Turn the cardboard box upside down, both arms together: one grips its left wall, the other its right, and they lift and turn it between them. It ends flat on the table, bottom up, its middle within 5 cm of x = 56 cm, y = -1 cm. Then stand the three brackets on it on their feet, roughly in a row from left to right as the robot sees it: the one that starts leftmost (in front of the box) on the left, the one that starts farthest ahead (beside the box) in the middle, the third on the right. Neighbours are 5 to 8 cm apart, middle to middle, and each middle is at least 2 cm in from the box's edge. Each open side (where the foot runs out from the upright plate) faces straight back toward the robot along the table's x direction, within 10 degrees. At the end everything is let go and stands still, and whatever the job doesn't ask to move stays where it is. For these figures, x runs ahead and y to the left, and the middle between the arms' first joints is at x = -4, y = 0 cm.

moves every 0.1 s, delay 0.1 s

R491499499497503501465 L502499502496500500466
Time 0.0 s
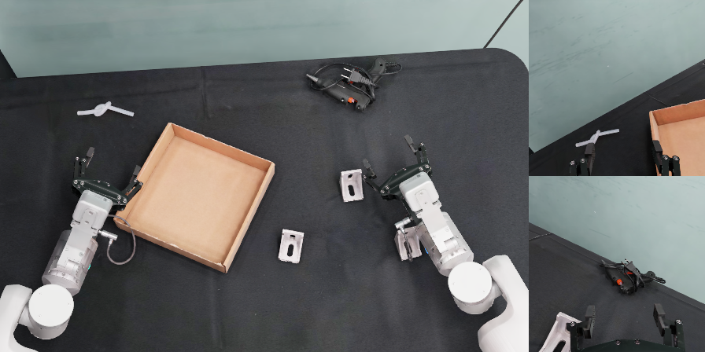C565 R549746374462512592586468540070e598716242 L436743370523512597591532474070e406715230

R482497499493506502466 L505498504493500499466
R466494497489509505477 L509492508490501499478
R458493497487512506494 L510492510487501499494
R451492496487511506500 L511490511487501499500
R452492497487511506500 L512493511486500499500
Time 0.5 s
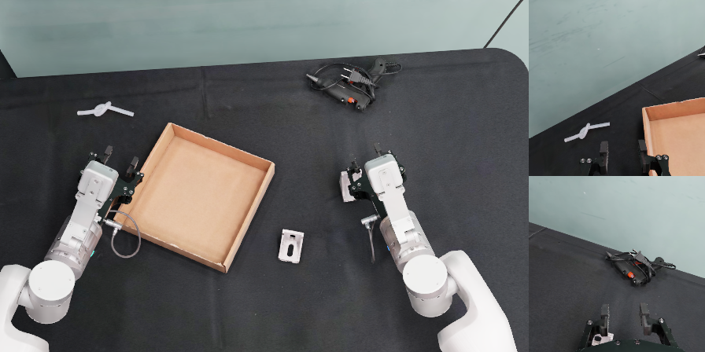C565 R538746373478528593593478529037e589721243 L440744372524530592591525468036e406714234

R453493498487512506500 L514495512486500499500
R452494498487512507500 L515496512487501498500
R452496498486512507500 L513499512487501498500
R454499498486513506500 L511502511486501499500
R455500499486513506500 L512503511486501499500
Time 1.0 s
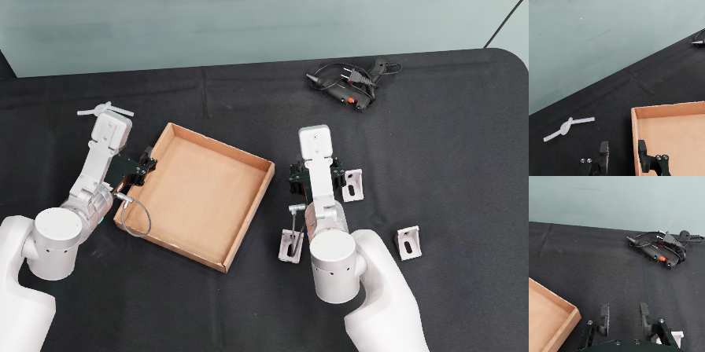C565 R516746371496551586599491510037e562726250 L445745377525554581592513463036e408712246

R454503498485513507500e451483528 L511503511486500499500
R459504498487511506500e479480539 L510504510488500498500
R467500501491508502500 L509503509490500498500
R478499503494506501500 L506503506492500499500
R484498503496504500500 L505500505495501500500
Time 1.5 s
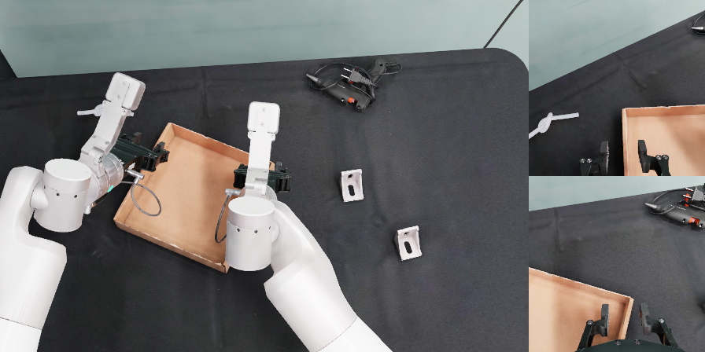C565 R497749369508570571599500489037e543718263 L449748381527570566592501461036e413707259

R493499502 L502500502
R498498502
hold
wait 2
L502508504
L504517508
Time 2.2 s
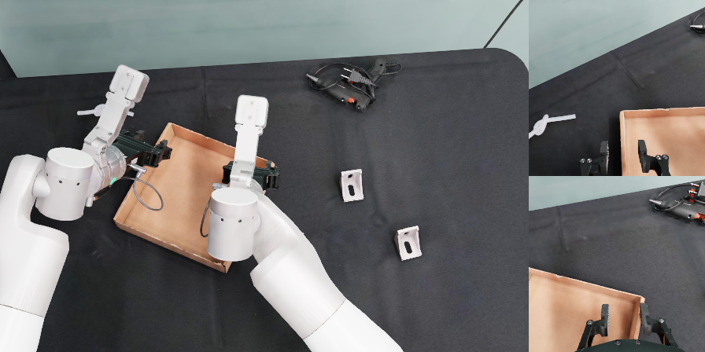C565 R495748369510572569599500487037e542715269 L450749382528572564592500460036e414706263

L505523510
Re508498506 L506524511
Re510497507 L505519509499499500486
R502498502 L504514507499499500486
L502506505501500500469
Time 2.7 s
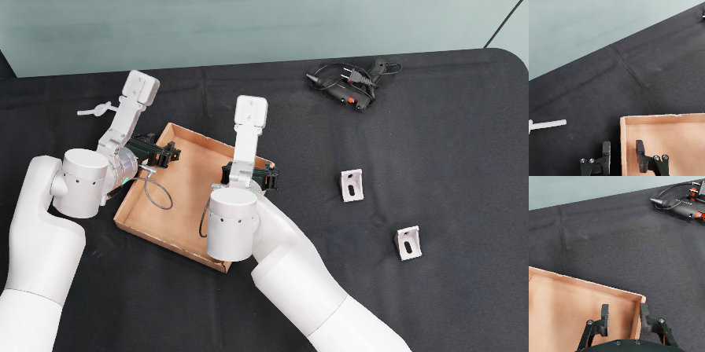C565 R494748369509572569599500487037e544714270 L452759386527572563592500461027e419705266

L500502502501500500476
L498500499500498500488
Re508498506 L495500498500495500495
Re510497507 L492500494500491500495
R503499502 L490501491500488500495
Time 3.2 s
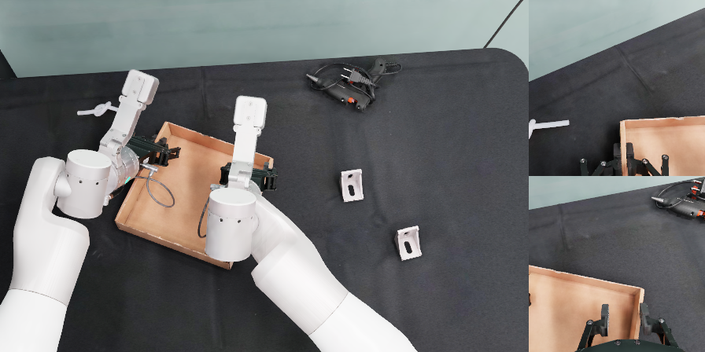C565 R494748369509572569599500487037e545713272 L451759387524572565594500465006e421707266

L491502490500488500495
L491503489500488499495
R501508504500500500495 L493503491500490499495
R502517508500500500495 L496504492499492499495
R504523511e506494509 L498503495499496500495
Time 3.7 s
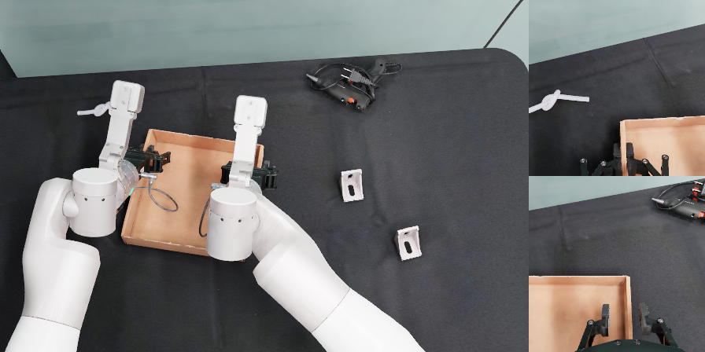C565 R494750370509572569599500487034e546713273 L446759383511572569599500485006e424713259

R504524512e506492511 L500502498
R505518511501500499490 L499502499
R503513508500500500490 L499502499
R501506505500499500471 L499502499
R500501503500500499476 L499502499
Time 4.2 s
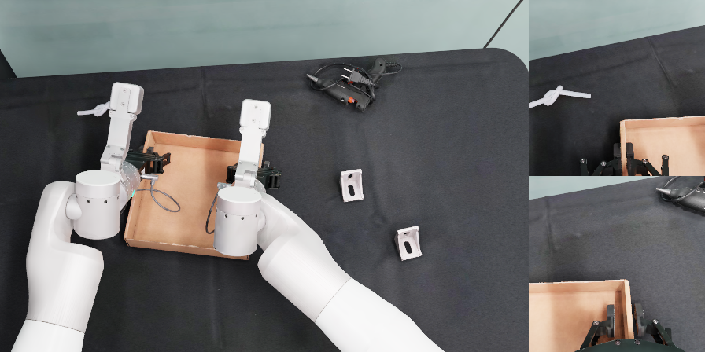C565 R495760375509572569599500487018e547710276 L446760382509572569599500487006e425714259

R499499501500500500488 L499502499
R498499500500500500493e503497504
R499499500501500500493e504497504
R498498501501499500493
R498499501
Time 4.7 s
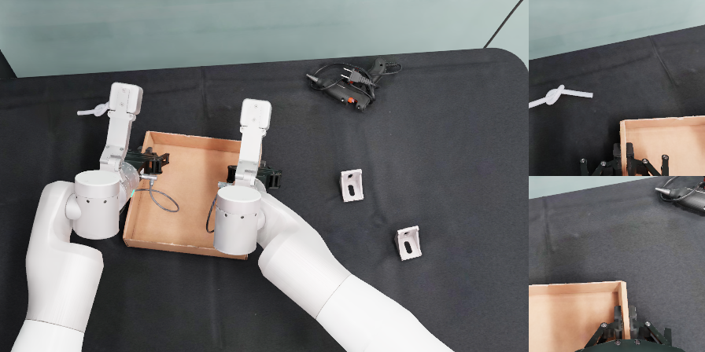C565 R496760375510572569599500486008e548709278 L446760382509572569599500487006e425714259

R498499501
R498499500
R498499500
R498499500
R498499500
R498499500
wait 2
R499486500502500500493 L501487500501500500514
R499472501504500499493 L501474500
R500456502510499499493 L501456502503500499496
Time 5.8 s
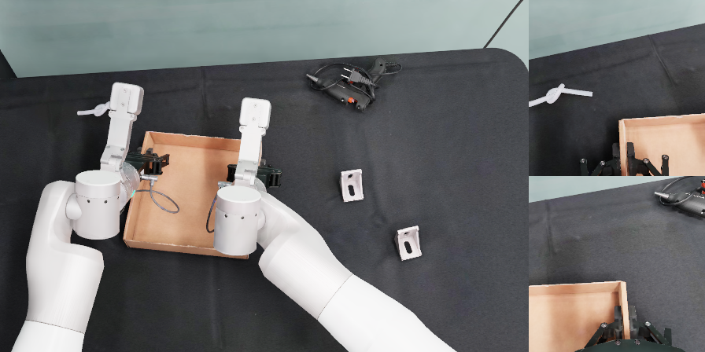C565 R495757375510571570599499487007e549709278 L446758381508573568599501487013e426714259

R502447503515500498494 L500444503504499499490
R503442503520499498494 L503438504504499499495
R504442502522498497494 L507436505503499498500
R508448503522498497494 L511441505503498498500e495485518
R509453504522497498494 L512445506503498499500e480476521
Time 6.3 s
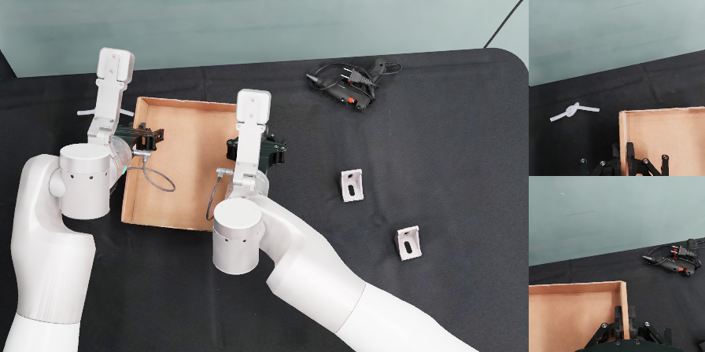C565 R498729377511544589599500488006e557710277 L447733381507571570599500490008e426712262

R511463504522496498494 L513455504502498501500
R513469505522496497494 L514460505502497501500
R515479506522496497494e522506489 L517470505502497499500
R516485506522495498494e519508487 L518475505502497499500
R518495506520496498494 L519483504501496499500
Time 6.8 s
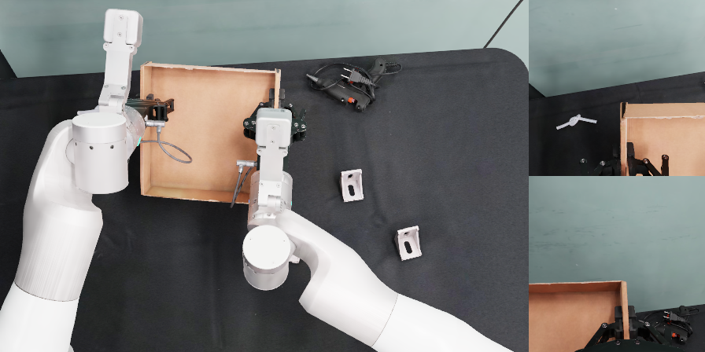C565 R504710381505502600600501495006e569711276 L453716382502570571600501496007e425705270

R518497507521496498494 L520485504501496499500
R516500506520496498494 L519489504501496498500e506492510
R516503506519497498494 L518491504501497498500e499489509
R512504506516497498494 L513492503501497500500
R510505506513498499494 L511493503501497500500
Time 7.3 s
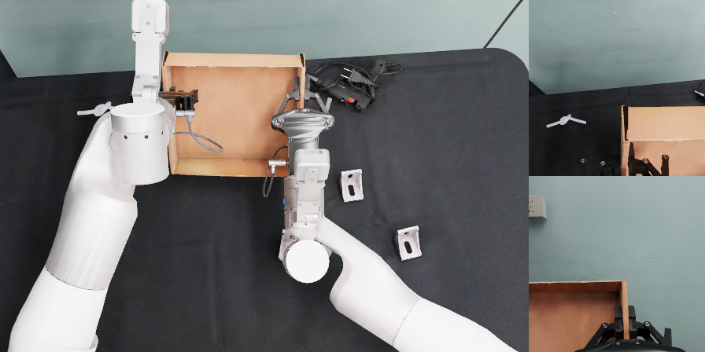C565 R512706384498464593600502503006e573712274 L462713383498570571600501503007e431702274

R508504505510499499494 L510493503501498499493e497491507
R505504504507499499494 L507494503502498499493e491489507
R501502502504499499494 L502493503502499500494
R498502500 L500493502501499500494
R498501500 L500493502501499499494
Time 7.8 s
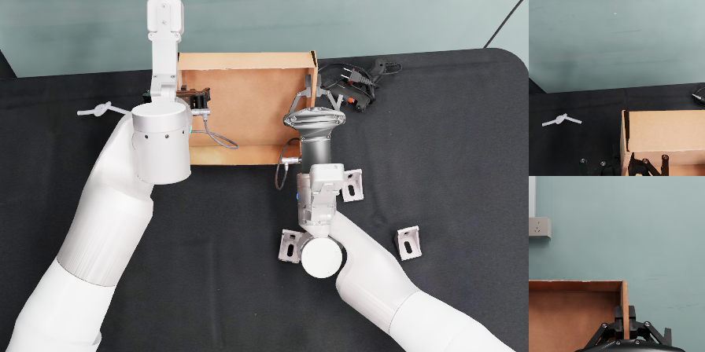C565 R516707386496451587600501505007e570711275 L465713383496570571600501505006e431700276

R498501500 L500494503
R498502500 L500494503
R498502500 L500493503
R498501500 L500493502
L500493502
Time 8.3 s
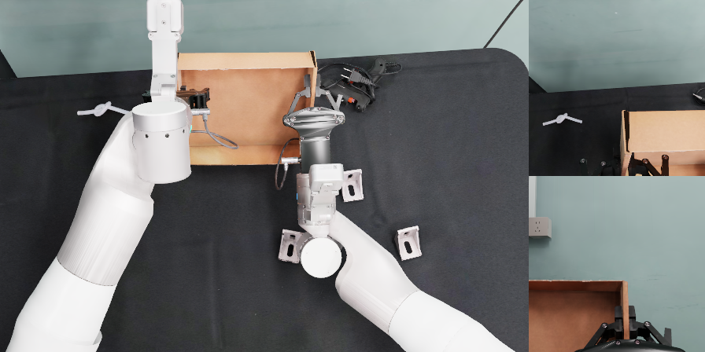C565 R516707386496451587600501505007e570711275 L465713383495570571600501506006e431700276

R498501500 L500493502
R498501500 L500493502
R498501500 L501493502
R499502499 L501494502
R499502499 L501495502
R499502499 L501495502
R499502499 L501495502
R499502499 L501495502
R499502500 L501495502
R499502500 L501496501
R499502499 L501497501
R499502499 L501498501
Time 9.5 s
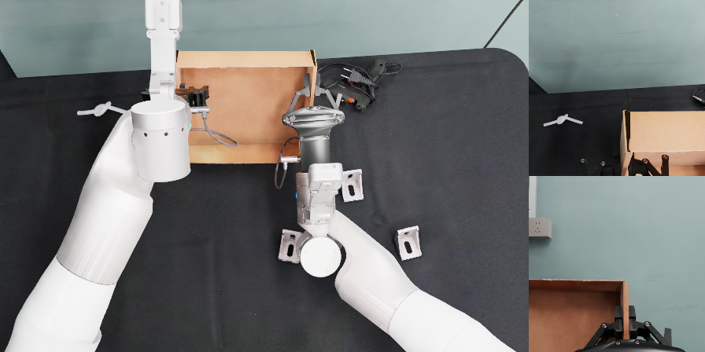C565 R516706386496451587600501505007e570711276 L465712384495570571600500506007e431700276

R499502500 L501498501
R499502500 L501498501
R499502499 L501498500
R499502499 L501498500
R499502500 L501498500
R499502500 L501498500
R499502499 L501498500
R499502499
R499502500
R499502500
R499502499
R499504500498500499514 L500501500503500500494
R499506500496500499500 L500502500506500500494
R499510500494499500496 L500511498510501501493
R501512501492499501490 L497518497513500502493e474512480
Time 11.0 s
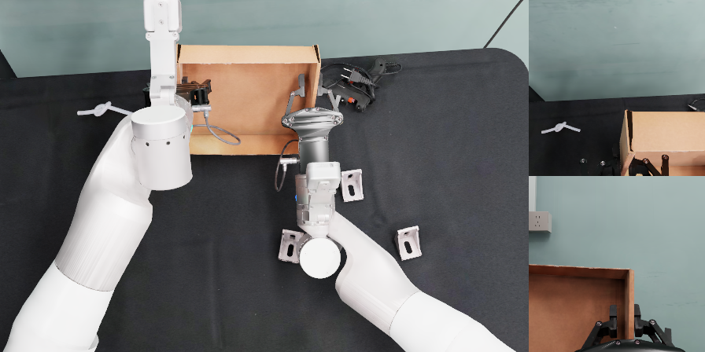C565 R515708386495454589600500505016e571711275 L466709385496563578600499506007e429701274

R500515502490500500494 L498524495516500502493e473515475
R498516502490499500500 L499525495518501503493
R499517501489499500500 L500531493518501503493
R500518501489500500500 L500534493518501503493
R499517501490500501500 L499536493517501503493
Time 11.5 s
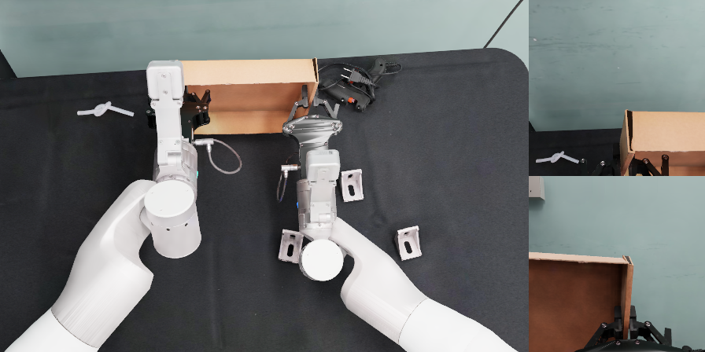C565 R516718387495473596600499505008e574712273 L466714385494530595600498507007e419708263

R499516501490499501500 L499538494516501503493
R499514500491499501500 L499537494514500503493
R500512500492500501500 L499535494513500503494
R500511500494500501500 L500531495510500502494
R499509500495499501500 L500529496506500502494
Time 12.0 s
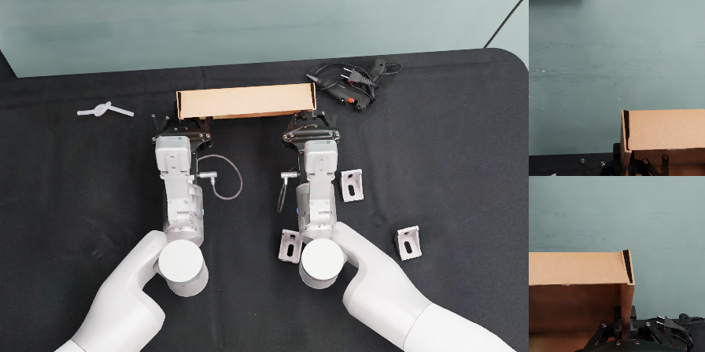C565 R516727387495490599600499505008e576713272 L465724384494497600600498506006e420713256

R500514489493500501500 L501530488497500502514
R500519477490500501500 L501532480489500502500
R499521473488500501500 L500532475486501502500
R501519476487500501500 L497532474485500502490
R501517469487500501532 L496523482487499502520
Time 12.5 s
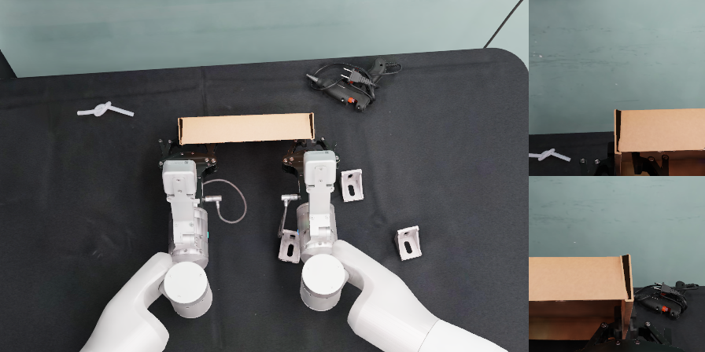C565 R516737379495508600600499505008e581714267 L467734377495505600600499506017e420715252

R502516461487500501532e516507477 L497512490490500501525
R503513448485500501522e519507472 L495515488490500501520
R508511441484501501506 L491525484489499502505e495504488
R507504450486501501506 L493536476485499502500e496505485
R509501463488501500506 L493543471481498501500
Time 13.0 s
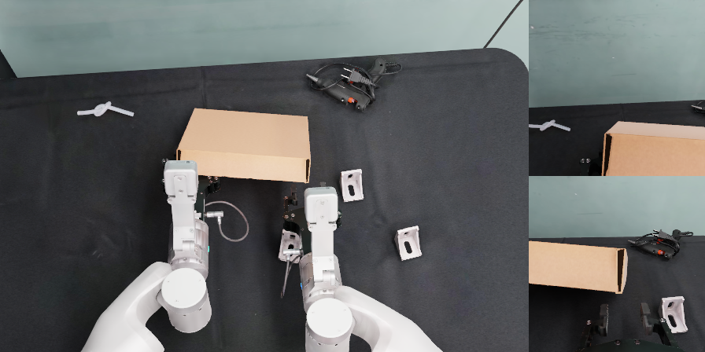C565 R516746354494534594600499506040e589716257 L468740370496524597600498504039e417716249

R513496482492500500519 L493542469479499502500
R517496495494500501516e511499487 L493540469479499502500
R520496502495500500510e510499488 L493534472481499502500
R520497501495500500500 L493532473481499502500
R520496503496500500500 L493524478484499502500
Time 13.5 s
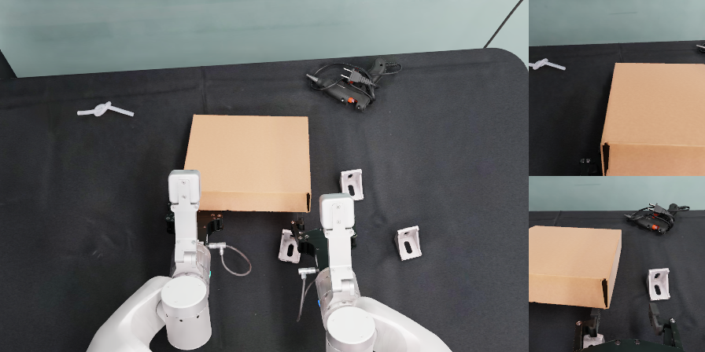C565 R522746347492548587600499509059e595716251 L469756357497555583600498505039e416717244

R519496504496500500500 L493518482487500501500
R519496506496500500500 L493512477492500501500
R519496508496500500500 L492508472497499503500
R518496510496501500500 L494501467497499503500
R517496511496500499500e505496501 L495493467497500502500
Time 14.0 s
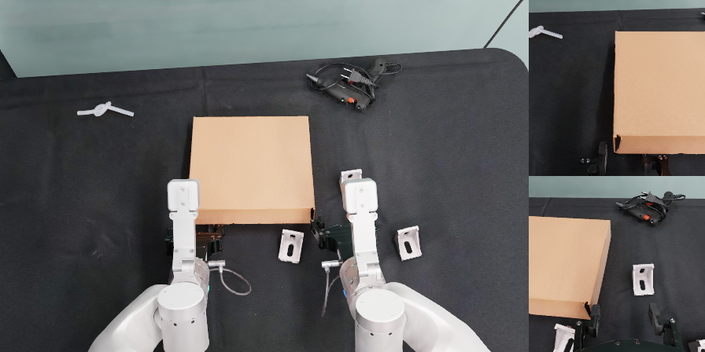C565 R529747347491557582599500511059e601712251 L470759346497566575600498505039e415718241

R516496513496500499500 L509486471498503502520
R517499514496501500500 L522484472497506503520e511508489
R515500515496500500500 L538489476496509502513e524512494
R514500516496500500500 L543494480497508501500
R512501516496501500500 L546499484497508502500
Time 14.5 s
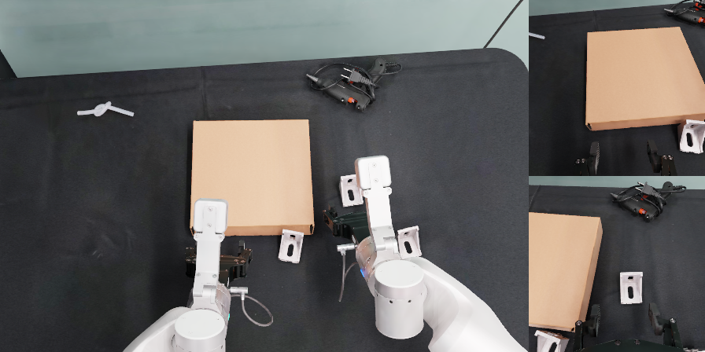C565 R534748352489564576599500515059e602710253 L482749334504567574600498496059e420721237

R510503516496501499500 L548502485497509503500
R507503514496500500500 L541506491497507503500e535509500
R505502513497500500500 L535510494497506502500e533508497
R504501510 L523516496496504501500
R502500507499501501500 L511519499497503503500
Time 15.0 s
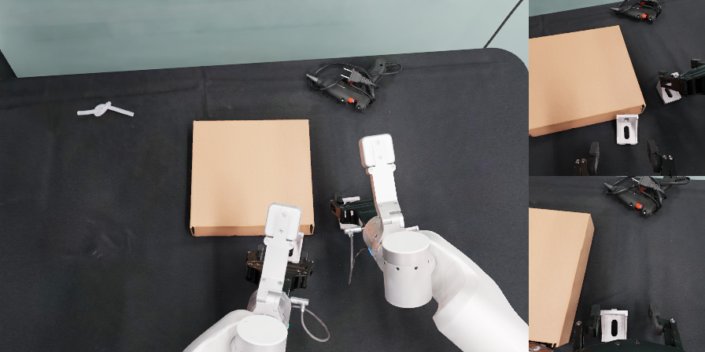C565 R537751357489570571599499516059e601709257 L505747331514569571599498483059e435725239

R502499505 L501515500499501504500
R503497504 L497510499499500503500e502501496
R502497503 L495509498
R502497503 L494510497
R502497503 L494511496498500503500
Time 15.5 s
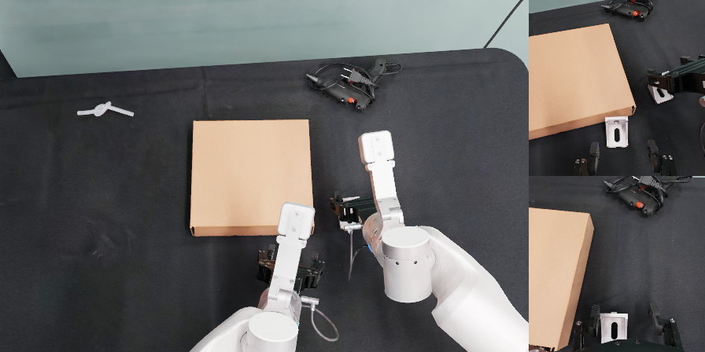C565 R536752358489571570599500516059e601709258 L508749332515569570598498481059e437725240

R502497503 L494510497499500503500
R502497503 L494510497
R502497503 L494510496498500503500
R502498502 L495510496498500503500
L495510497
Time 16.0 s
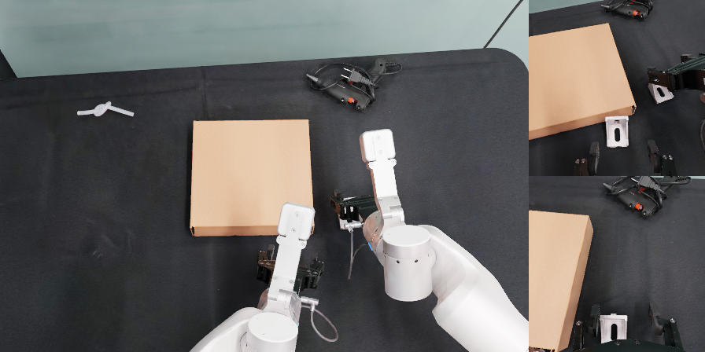C565 R537751358489571570599500516059e601709258 L508749331515569570598498481059e437725240

L494510497
L494510497
L494510497
L494519501
L494529505
L494534513498500503495
L496534518499500503495
L495527516499499504490
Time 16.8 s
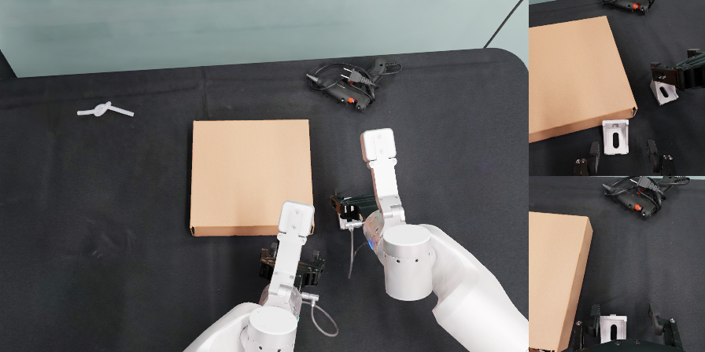C565 R537751359489571570599500515059e601709258 L509756336516569570598497481057e437724242

L496523510498499504492
L496516505499500503460
L494512500499500503460
L493510498499500503464
L492510498499500503466
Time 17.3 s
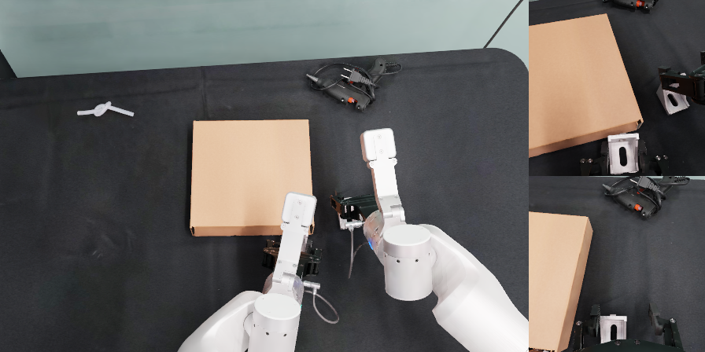C565 R537751359489571570599500515059e601709258 L510761340515569570598498481034e438723245

L492510498498500503466
L492510497498499503466
L493510497499499503490
L494510497499500503490
L493511497498500503490
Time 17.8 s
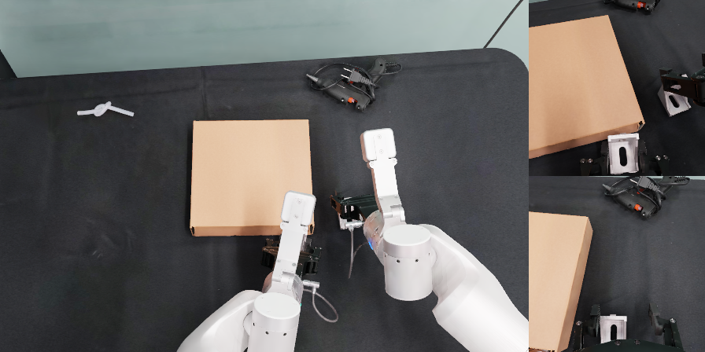C565 R537751359489571570599500515059e601709258 L510760341515569571598498481034e438723245

L493511497498500503490
L493510497498499503490
L493510497498499503490
L493510497
L493510497
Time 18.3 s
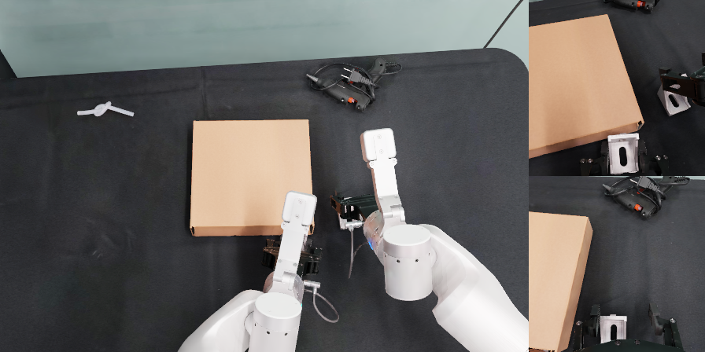C565 R537751359489571570599500515059e601709258 L510760341515570570598498481034e438723245

L493510497
L494509497
L494509497
L494495494
L494480491
R500495497 L488461502500497499490
R499491494 L479451515501494498490
R497490485 L466463532502492499490
R496493476500500500500 L459478544502492499490
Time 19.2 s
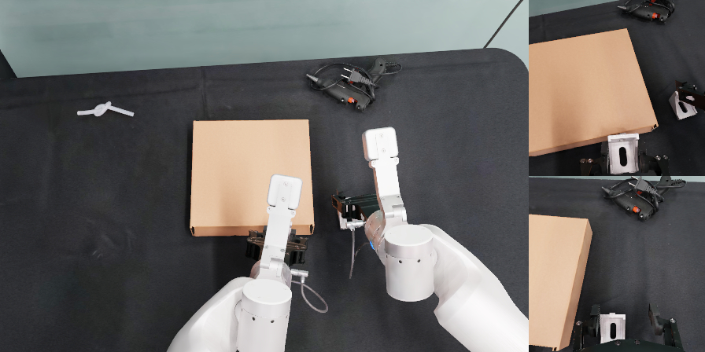C565 R537749357489570570599500515059e601709257 L502748342509572569599500487034e439723246

R495497473 L451491549501491500490
R493501472500501500500 L449495549501491500490
R494506477 L456501542500493500490
R493510481 L462504536500494501490
R496511490 L474511524501496501490
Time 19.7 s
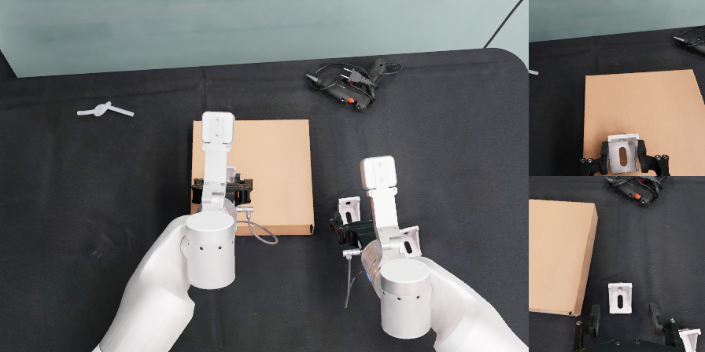C565 R535748346491570571599500513059e603710252 L480745363500571570600499500034e434718255

R498510497 L483516515
R499506499 L492512506
R499504498 L496503502
R498502498 L500498502
R498502499 L500498501
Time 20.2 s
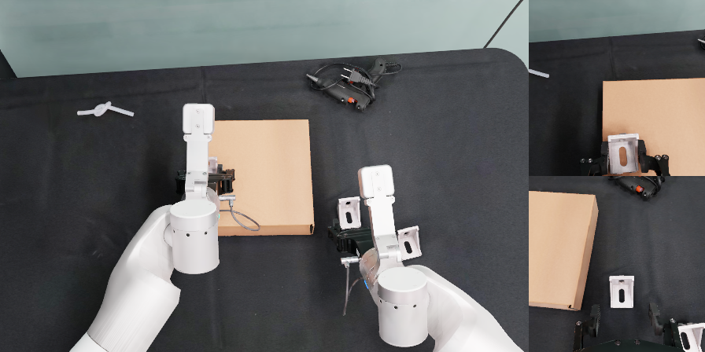C565 R535751345491570571599500513059e603710251 L474750368498571570600500503034e431717257

R498502499 L500498501
R498501498 L500498501
R498501498 L500498501
R498501499 L500498501
R498501499
R498501498
R498501498
R498501499
R498501499
R496509506499501500500 L503500502500500499490
R494518514 L506501503501500498490
R494523520500500500495 L505502502
R496523522500500500495 L503504500
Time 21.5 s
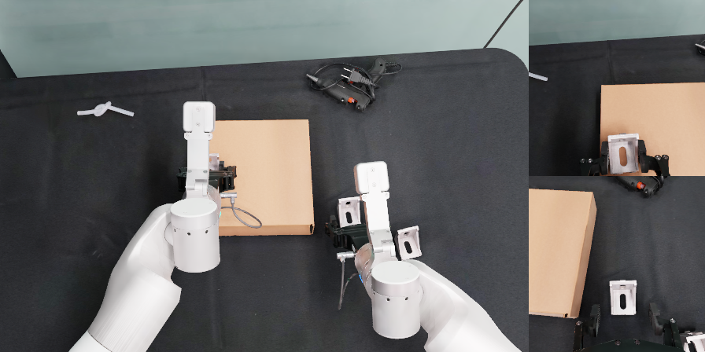C565 R534755349492571570599500512059e600712252 L474750370499570572600499503034e431716257

R497519517500500500490 L501503499500500500516
R496514513500500500492 L501501499500500500516
R497508506500500500460 L501491491500500500514
R497503502500500500460 L500483483
R497501500500499500463 L492478474502502499500
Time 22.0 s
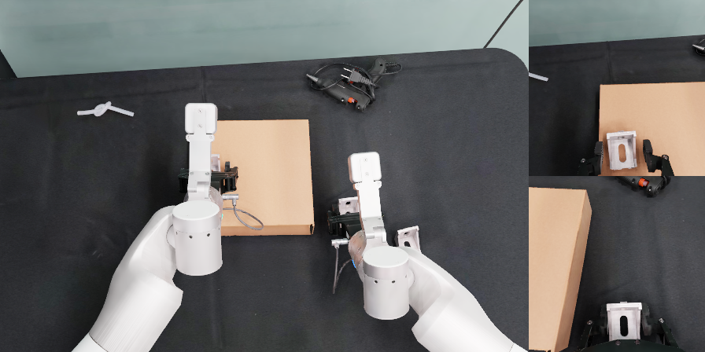C565 R534762356493570571599500511036e597713256 L475747368499569572600499503049e430717255

R497501499500499500466 L483477468505503499500
R498501499500499500466 L463485468507504500500
R498501499500499500466 L451493470508505500500
R498501499 L439500475508504501500
L438505477508504502500
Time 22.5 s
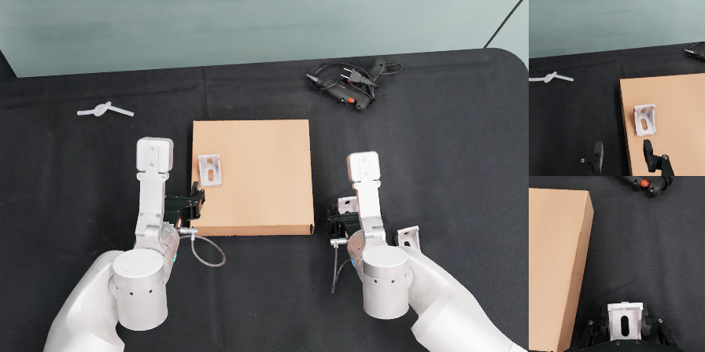C565 R533762356492570571599500511034e596713256 L461737354506560580600497495049e412716240

L443508482506503502500
L451510485505503502500
L464508490504502502500
L474509491501501501500
L487506495
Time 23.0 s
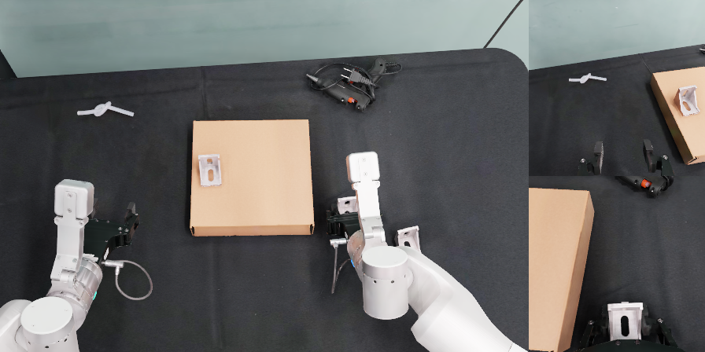C565 R533762356492570571599500512034e596713256 L438739347510550586599499488049e391703222

L494504498
L499502499
L499502499
L499502499
L499502499
L499502499
L499502499
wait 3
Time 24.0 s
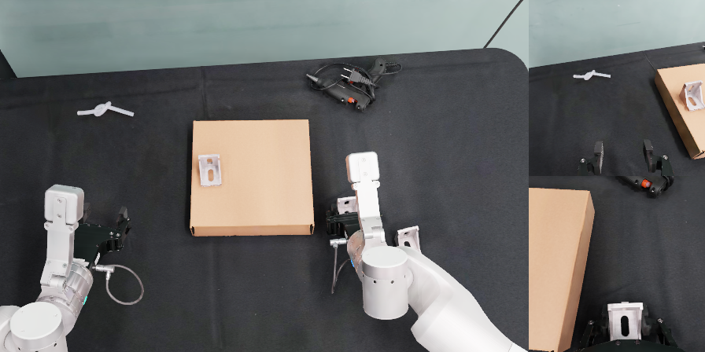C565 R533762356492570571599500512034e596713257 L436740346510550586599499488049e389701221

hold
R498487501
R496474502
R481460511501502501490
R466453518502503501490
R451460523502502502490
R448471525
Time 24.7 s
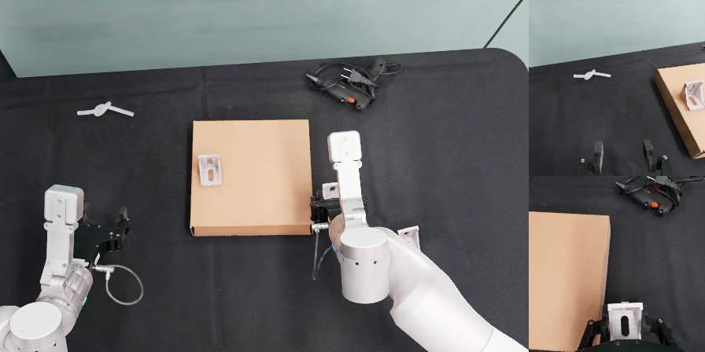C565 R524750358494571570600499510034e587714263 L436740346510550586599499488049e389701221

R445483525501502501490
R444489525e440497524
R451497522501502500490e447494519
R458503518500503501490
R474510513
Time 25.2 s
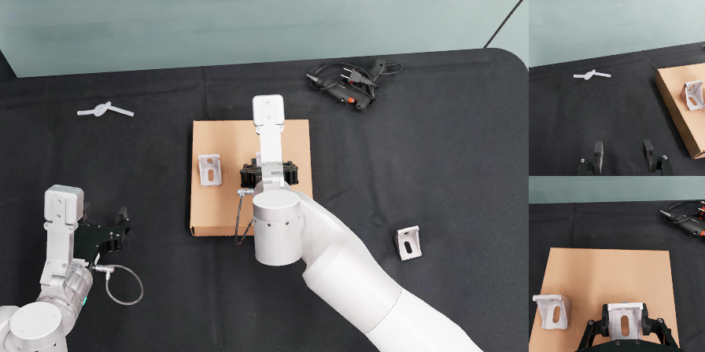C565 R498745369495571571600500506034e562713274 L436740346510550586599499488049e389701221

R485514508
R496514504
R500510502
R500505501
R501504501e504496504
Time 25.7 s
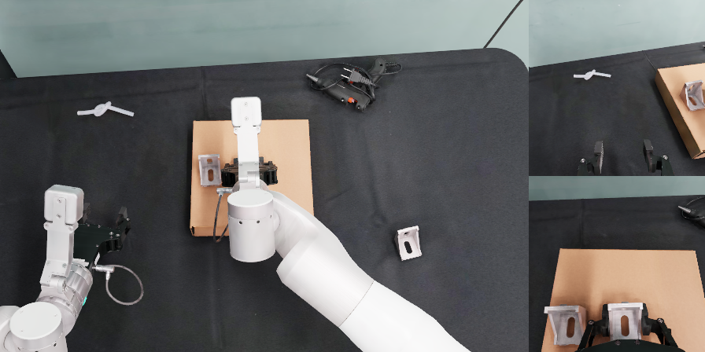C565 R492751372496571571600500506034e556711276 L436740346510550586599499488049e389701221

Re504496505
R502500502
R503500501
R503500501
R503500501
R503500501
R503500501
R502500501
R502500501
R502500501
R502500501
R502500501
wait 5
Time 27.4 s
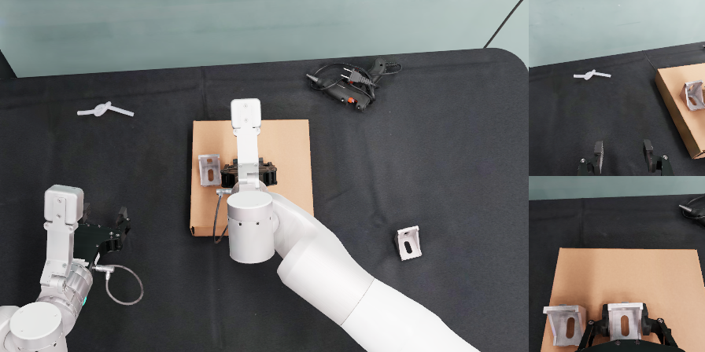C565 R492752372496570571600500505034e557711277 L436740346510550586599499488049e389701221

R500500500500500500516
R500499500500500500516
R500490492500500500514
R498480484
R505476475
R516478469
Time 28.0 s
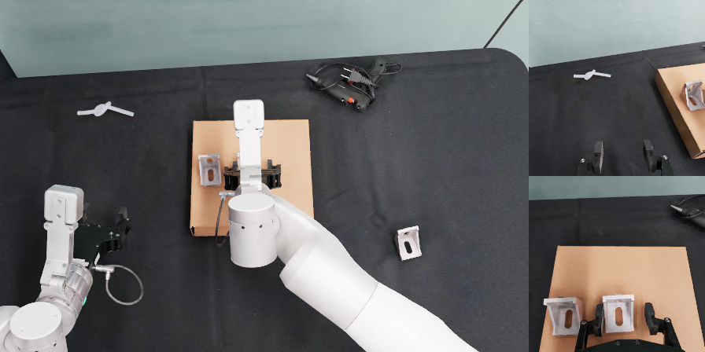C565 R494748368498571571600499504049e560712275 L436740346510550586599499488049e389701221

R530486467500496501510
R539491466500493501510
R548495468501494501507
R548498470501494501500
R549501471500493500500
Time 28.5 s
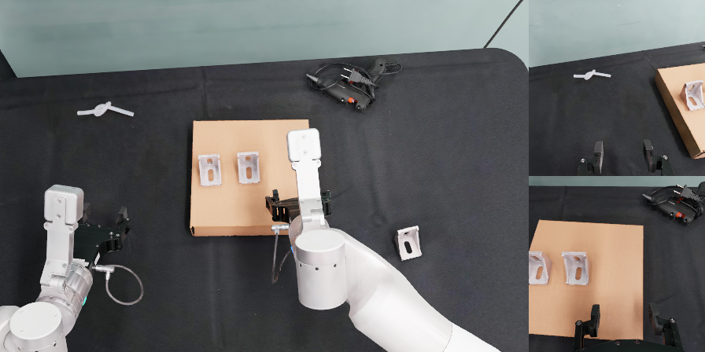C565 R514743353492571570599500512059e582715264 L436740346510550586599499488049e389701221

R550502472500493500500e556487460
R551504473500494500500e556478458
R552506472500494500500
R553507474500494499500
R554509475500494499500
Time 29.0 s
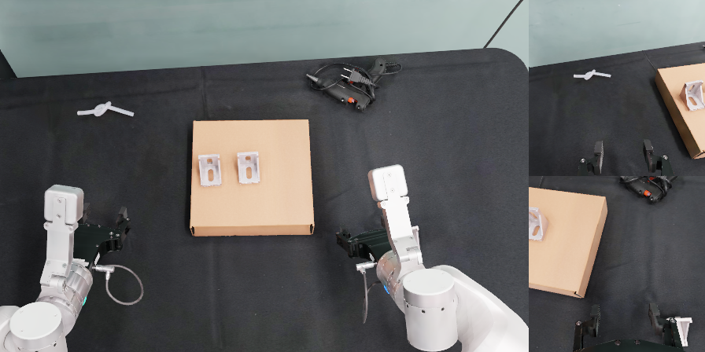C565 R540745340483570569597501523059e611704246 L436740346510550586599499488049e389701221

R547511479500494499500
R541512482500495498500
R526512489499496499500
R516513494
R506507497
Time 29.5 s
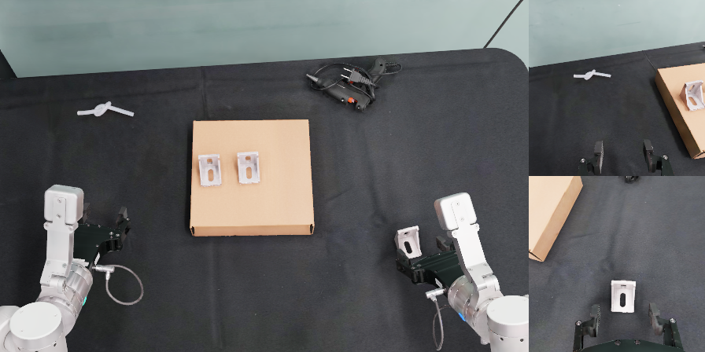C565 R560750333478570567595500531059e627681235 L436740346510550586599499488049e389701221

R500502498
R496500499
R496500499
R496500499
R496499499
R496499499
R495499499
R495499499
R495499499
R495499499
R495499499
R496499499
R497499499
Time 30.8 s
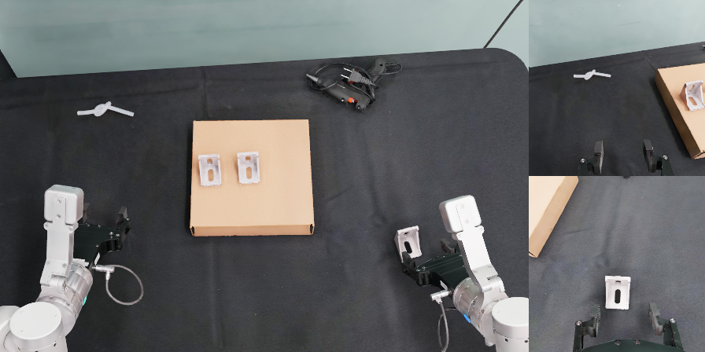C565 R561751333478571567595500531059e627680235 L436740346510550586599499488049e389701221

hold
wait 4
R494509505500504500500
R489518510500508500500
R488523516500505501495
R491523521500501501495
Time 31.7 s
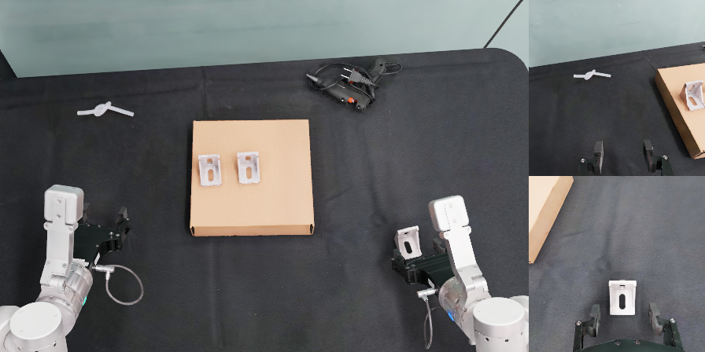C565 R558755335482571569597500526059e624689235 L436740346510550586599499488049e389701221

R497519519500501500490
R498514514500501500492
R499507507500500500460
R500503503500500500460
R501502501500500500463
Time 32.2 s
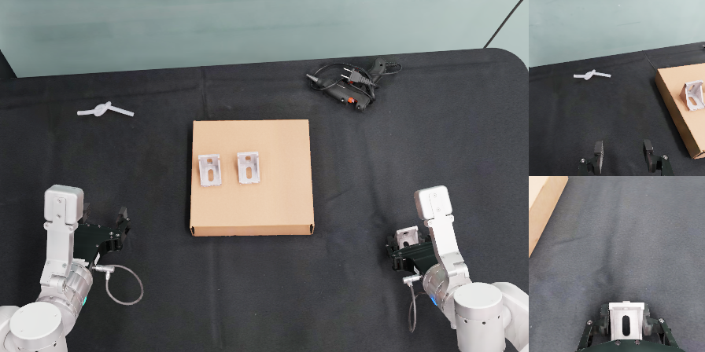C565 R556762342482570569597500525036e618697239 L436740346510550586599499488049e389701221

R501502500499500500466
R501502500499500500466
R501502500500501500466
R501502499
R501502499
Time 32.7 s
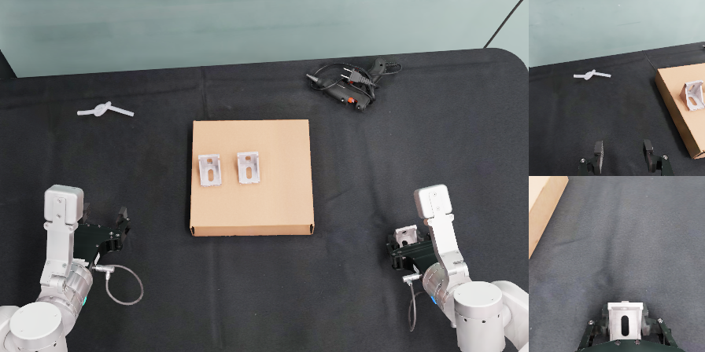C565 R556762342482570569597500525034e618698239 L436740346510550586599499488049e389701221

R501502499
R501502499
R501502499
R501502499
R501501499
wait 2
R498489501
R496476503
R481463515501502500490
R469458525501504500490
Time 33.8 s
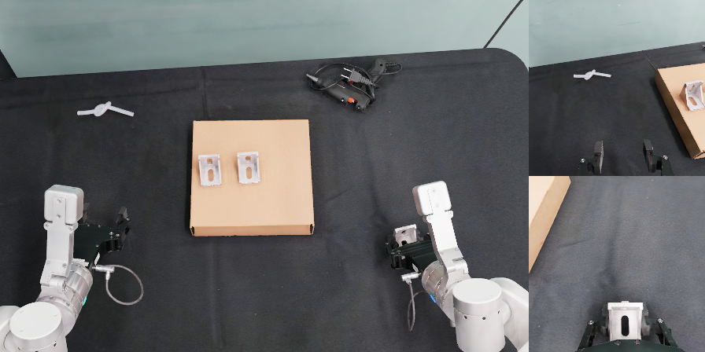C565 R555758342484572568597499523034e616699241 L436740346510550586599499488049e389701221

R453463532502504502490
R450470536503505502490
R447481535501505502490
R447486534501505502490
R447491535501505501490
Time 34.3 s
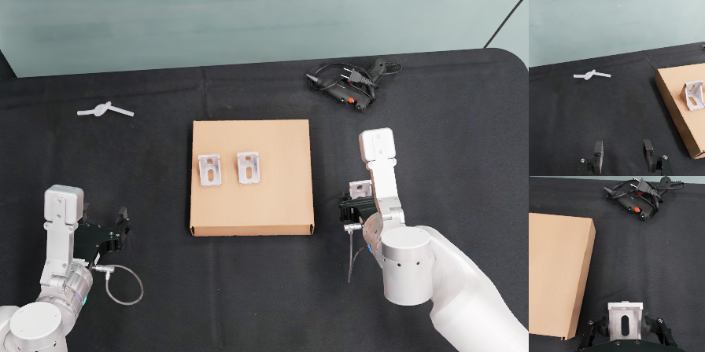C565 R534745357491571570599499514034e596712257 L436740346510550586599499488049e389701221

R447494535501505501490
R454499530501504501490
R462504525500504501490
R476511517e469500511
R484514511e481501504
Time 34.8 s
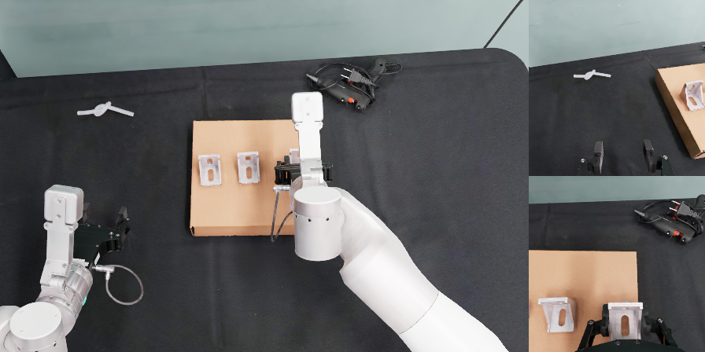C565 R511746371496571571600500506034e572714271 L436740346510550586599499488049e389701221

R494515505
R499512502
R499506501
R500504501
R500502501
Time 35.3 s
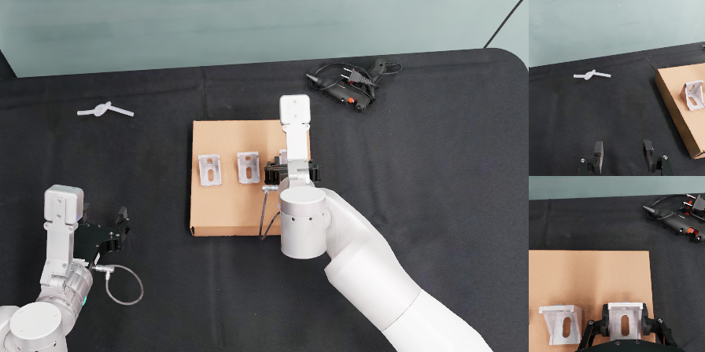C565 R509752373496571571600500505034e567714272 L436740346510550586599499488049e389701221

hold
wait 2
R500500500500500500516
R500500500500500500516
R500490492500500500514
R500480485
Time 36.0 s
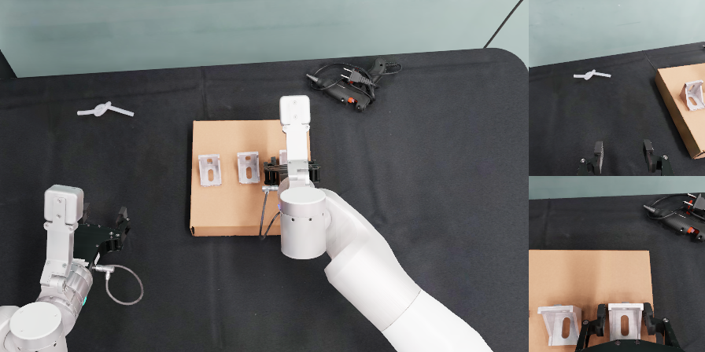C565 R509752372496571570600500505047e568715271 L436740346510550586599499488049e389701221

R503473478503499501500
R507473474505500501500
R516476469505500500500
R523478467506499501500e520514465
R530486473506500501500e522512463
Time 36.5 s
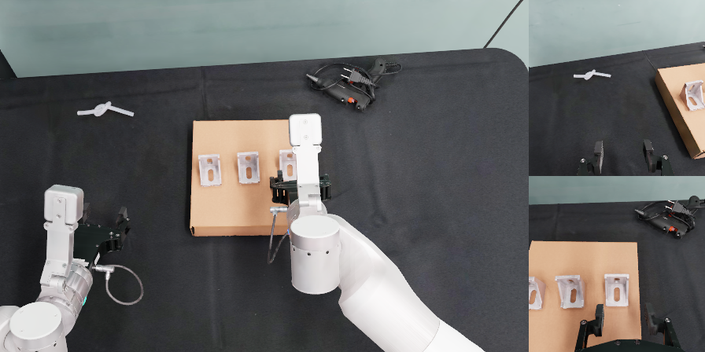C565 R513740360496566575600500506049e574718264 L436740346510550586599499488049e389701221

R530494477504501501500
R524498485
R517498491502500500500
R509498496
R505498499e498503493
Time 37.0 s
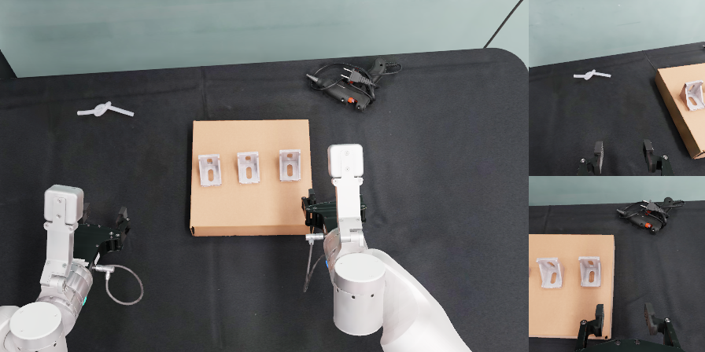C565 R524738351495562578600500506049e584721252 L436740346510550586599499488049e389701221

R501497501e495504495
R499497500
R500497500
R500497500
R500497500
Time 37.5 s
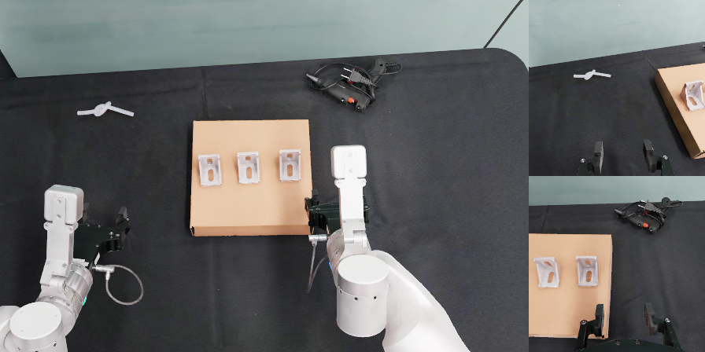C565 R525738351496562578600500506049e583722250 L436740346510550586599499488049e389701221

R501497500
R501497500
R501497501
R500497501
R501498501
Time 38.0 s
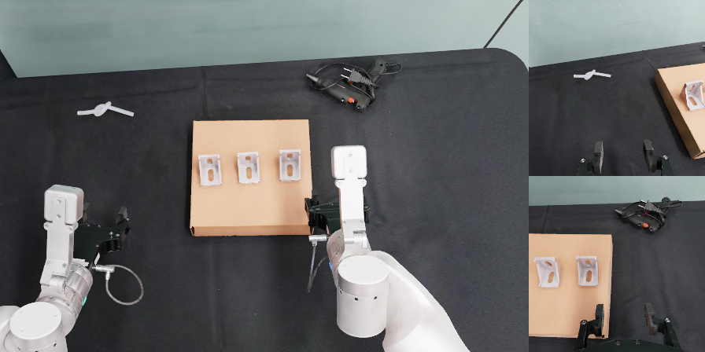C565 R525738351495562578600500506049e583722250 L436740346510550586599499488049e389701221

R501498501
R501497501
R501497501
R501497501
R501497501
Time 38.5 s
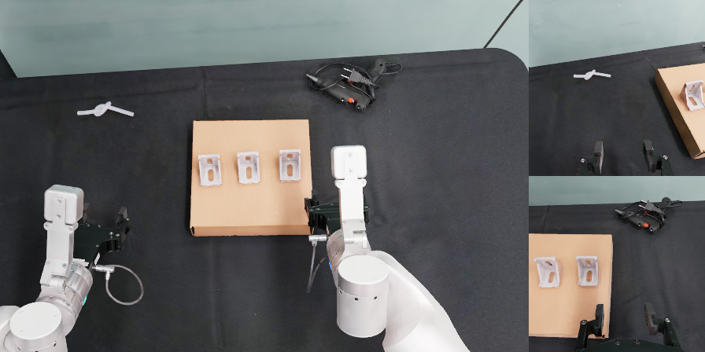C565 R525738351495562578600500506049e583722250 L436740346510550586599499488049e389701221

R501498501
R500498500
done
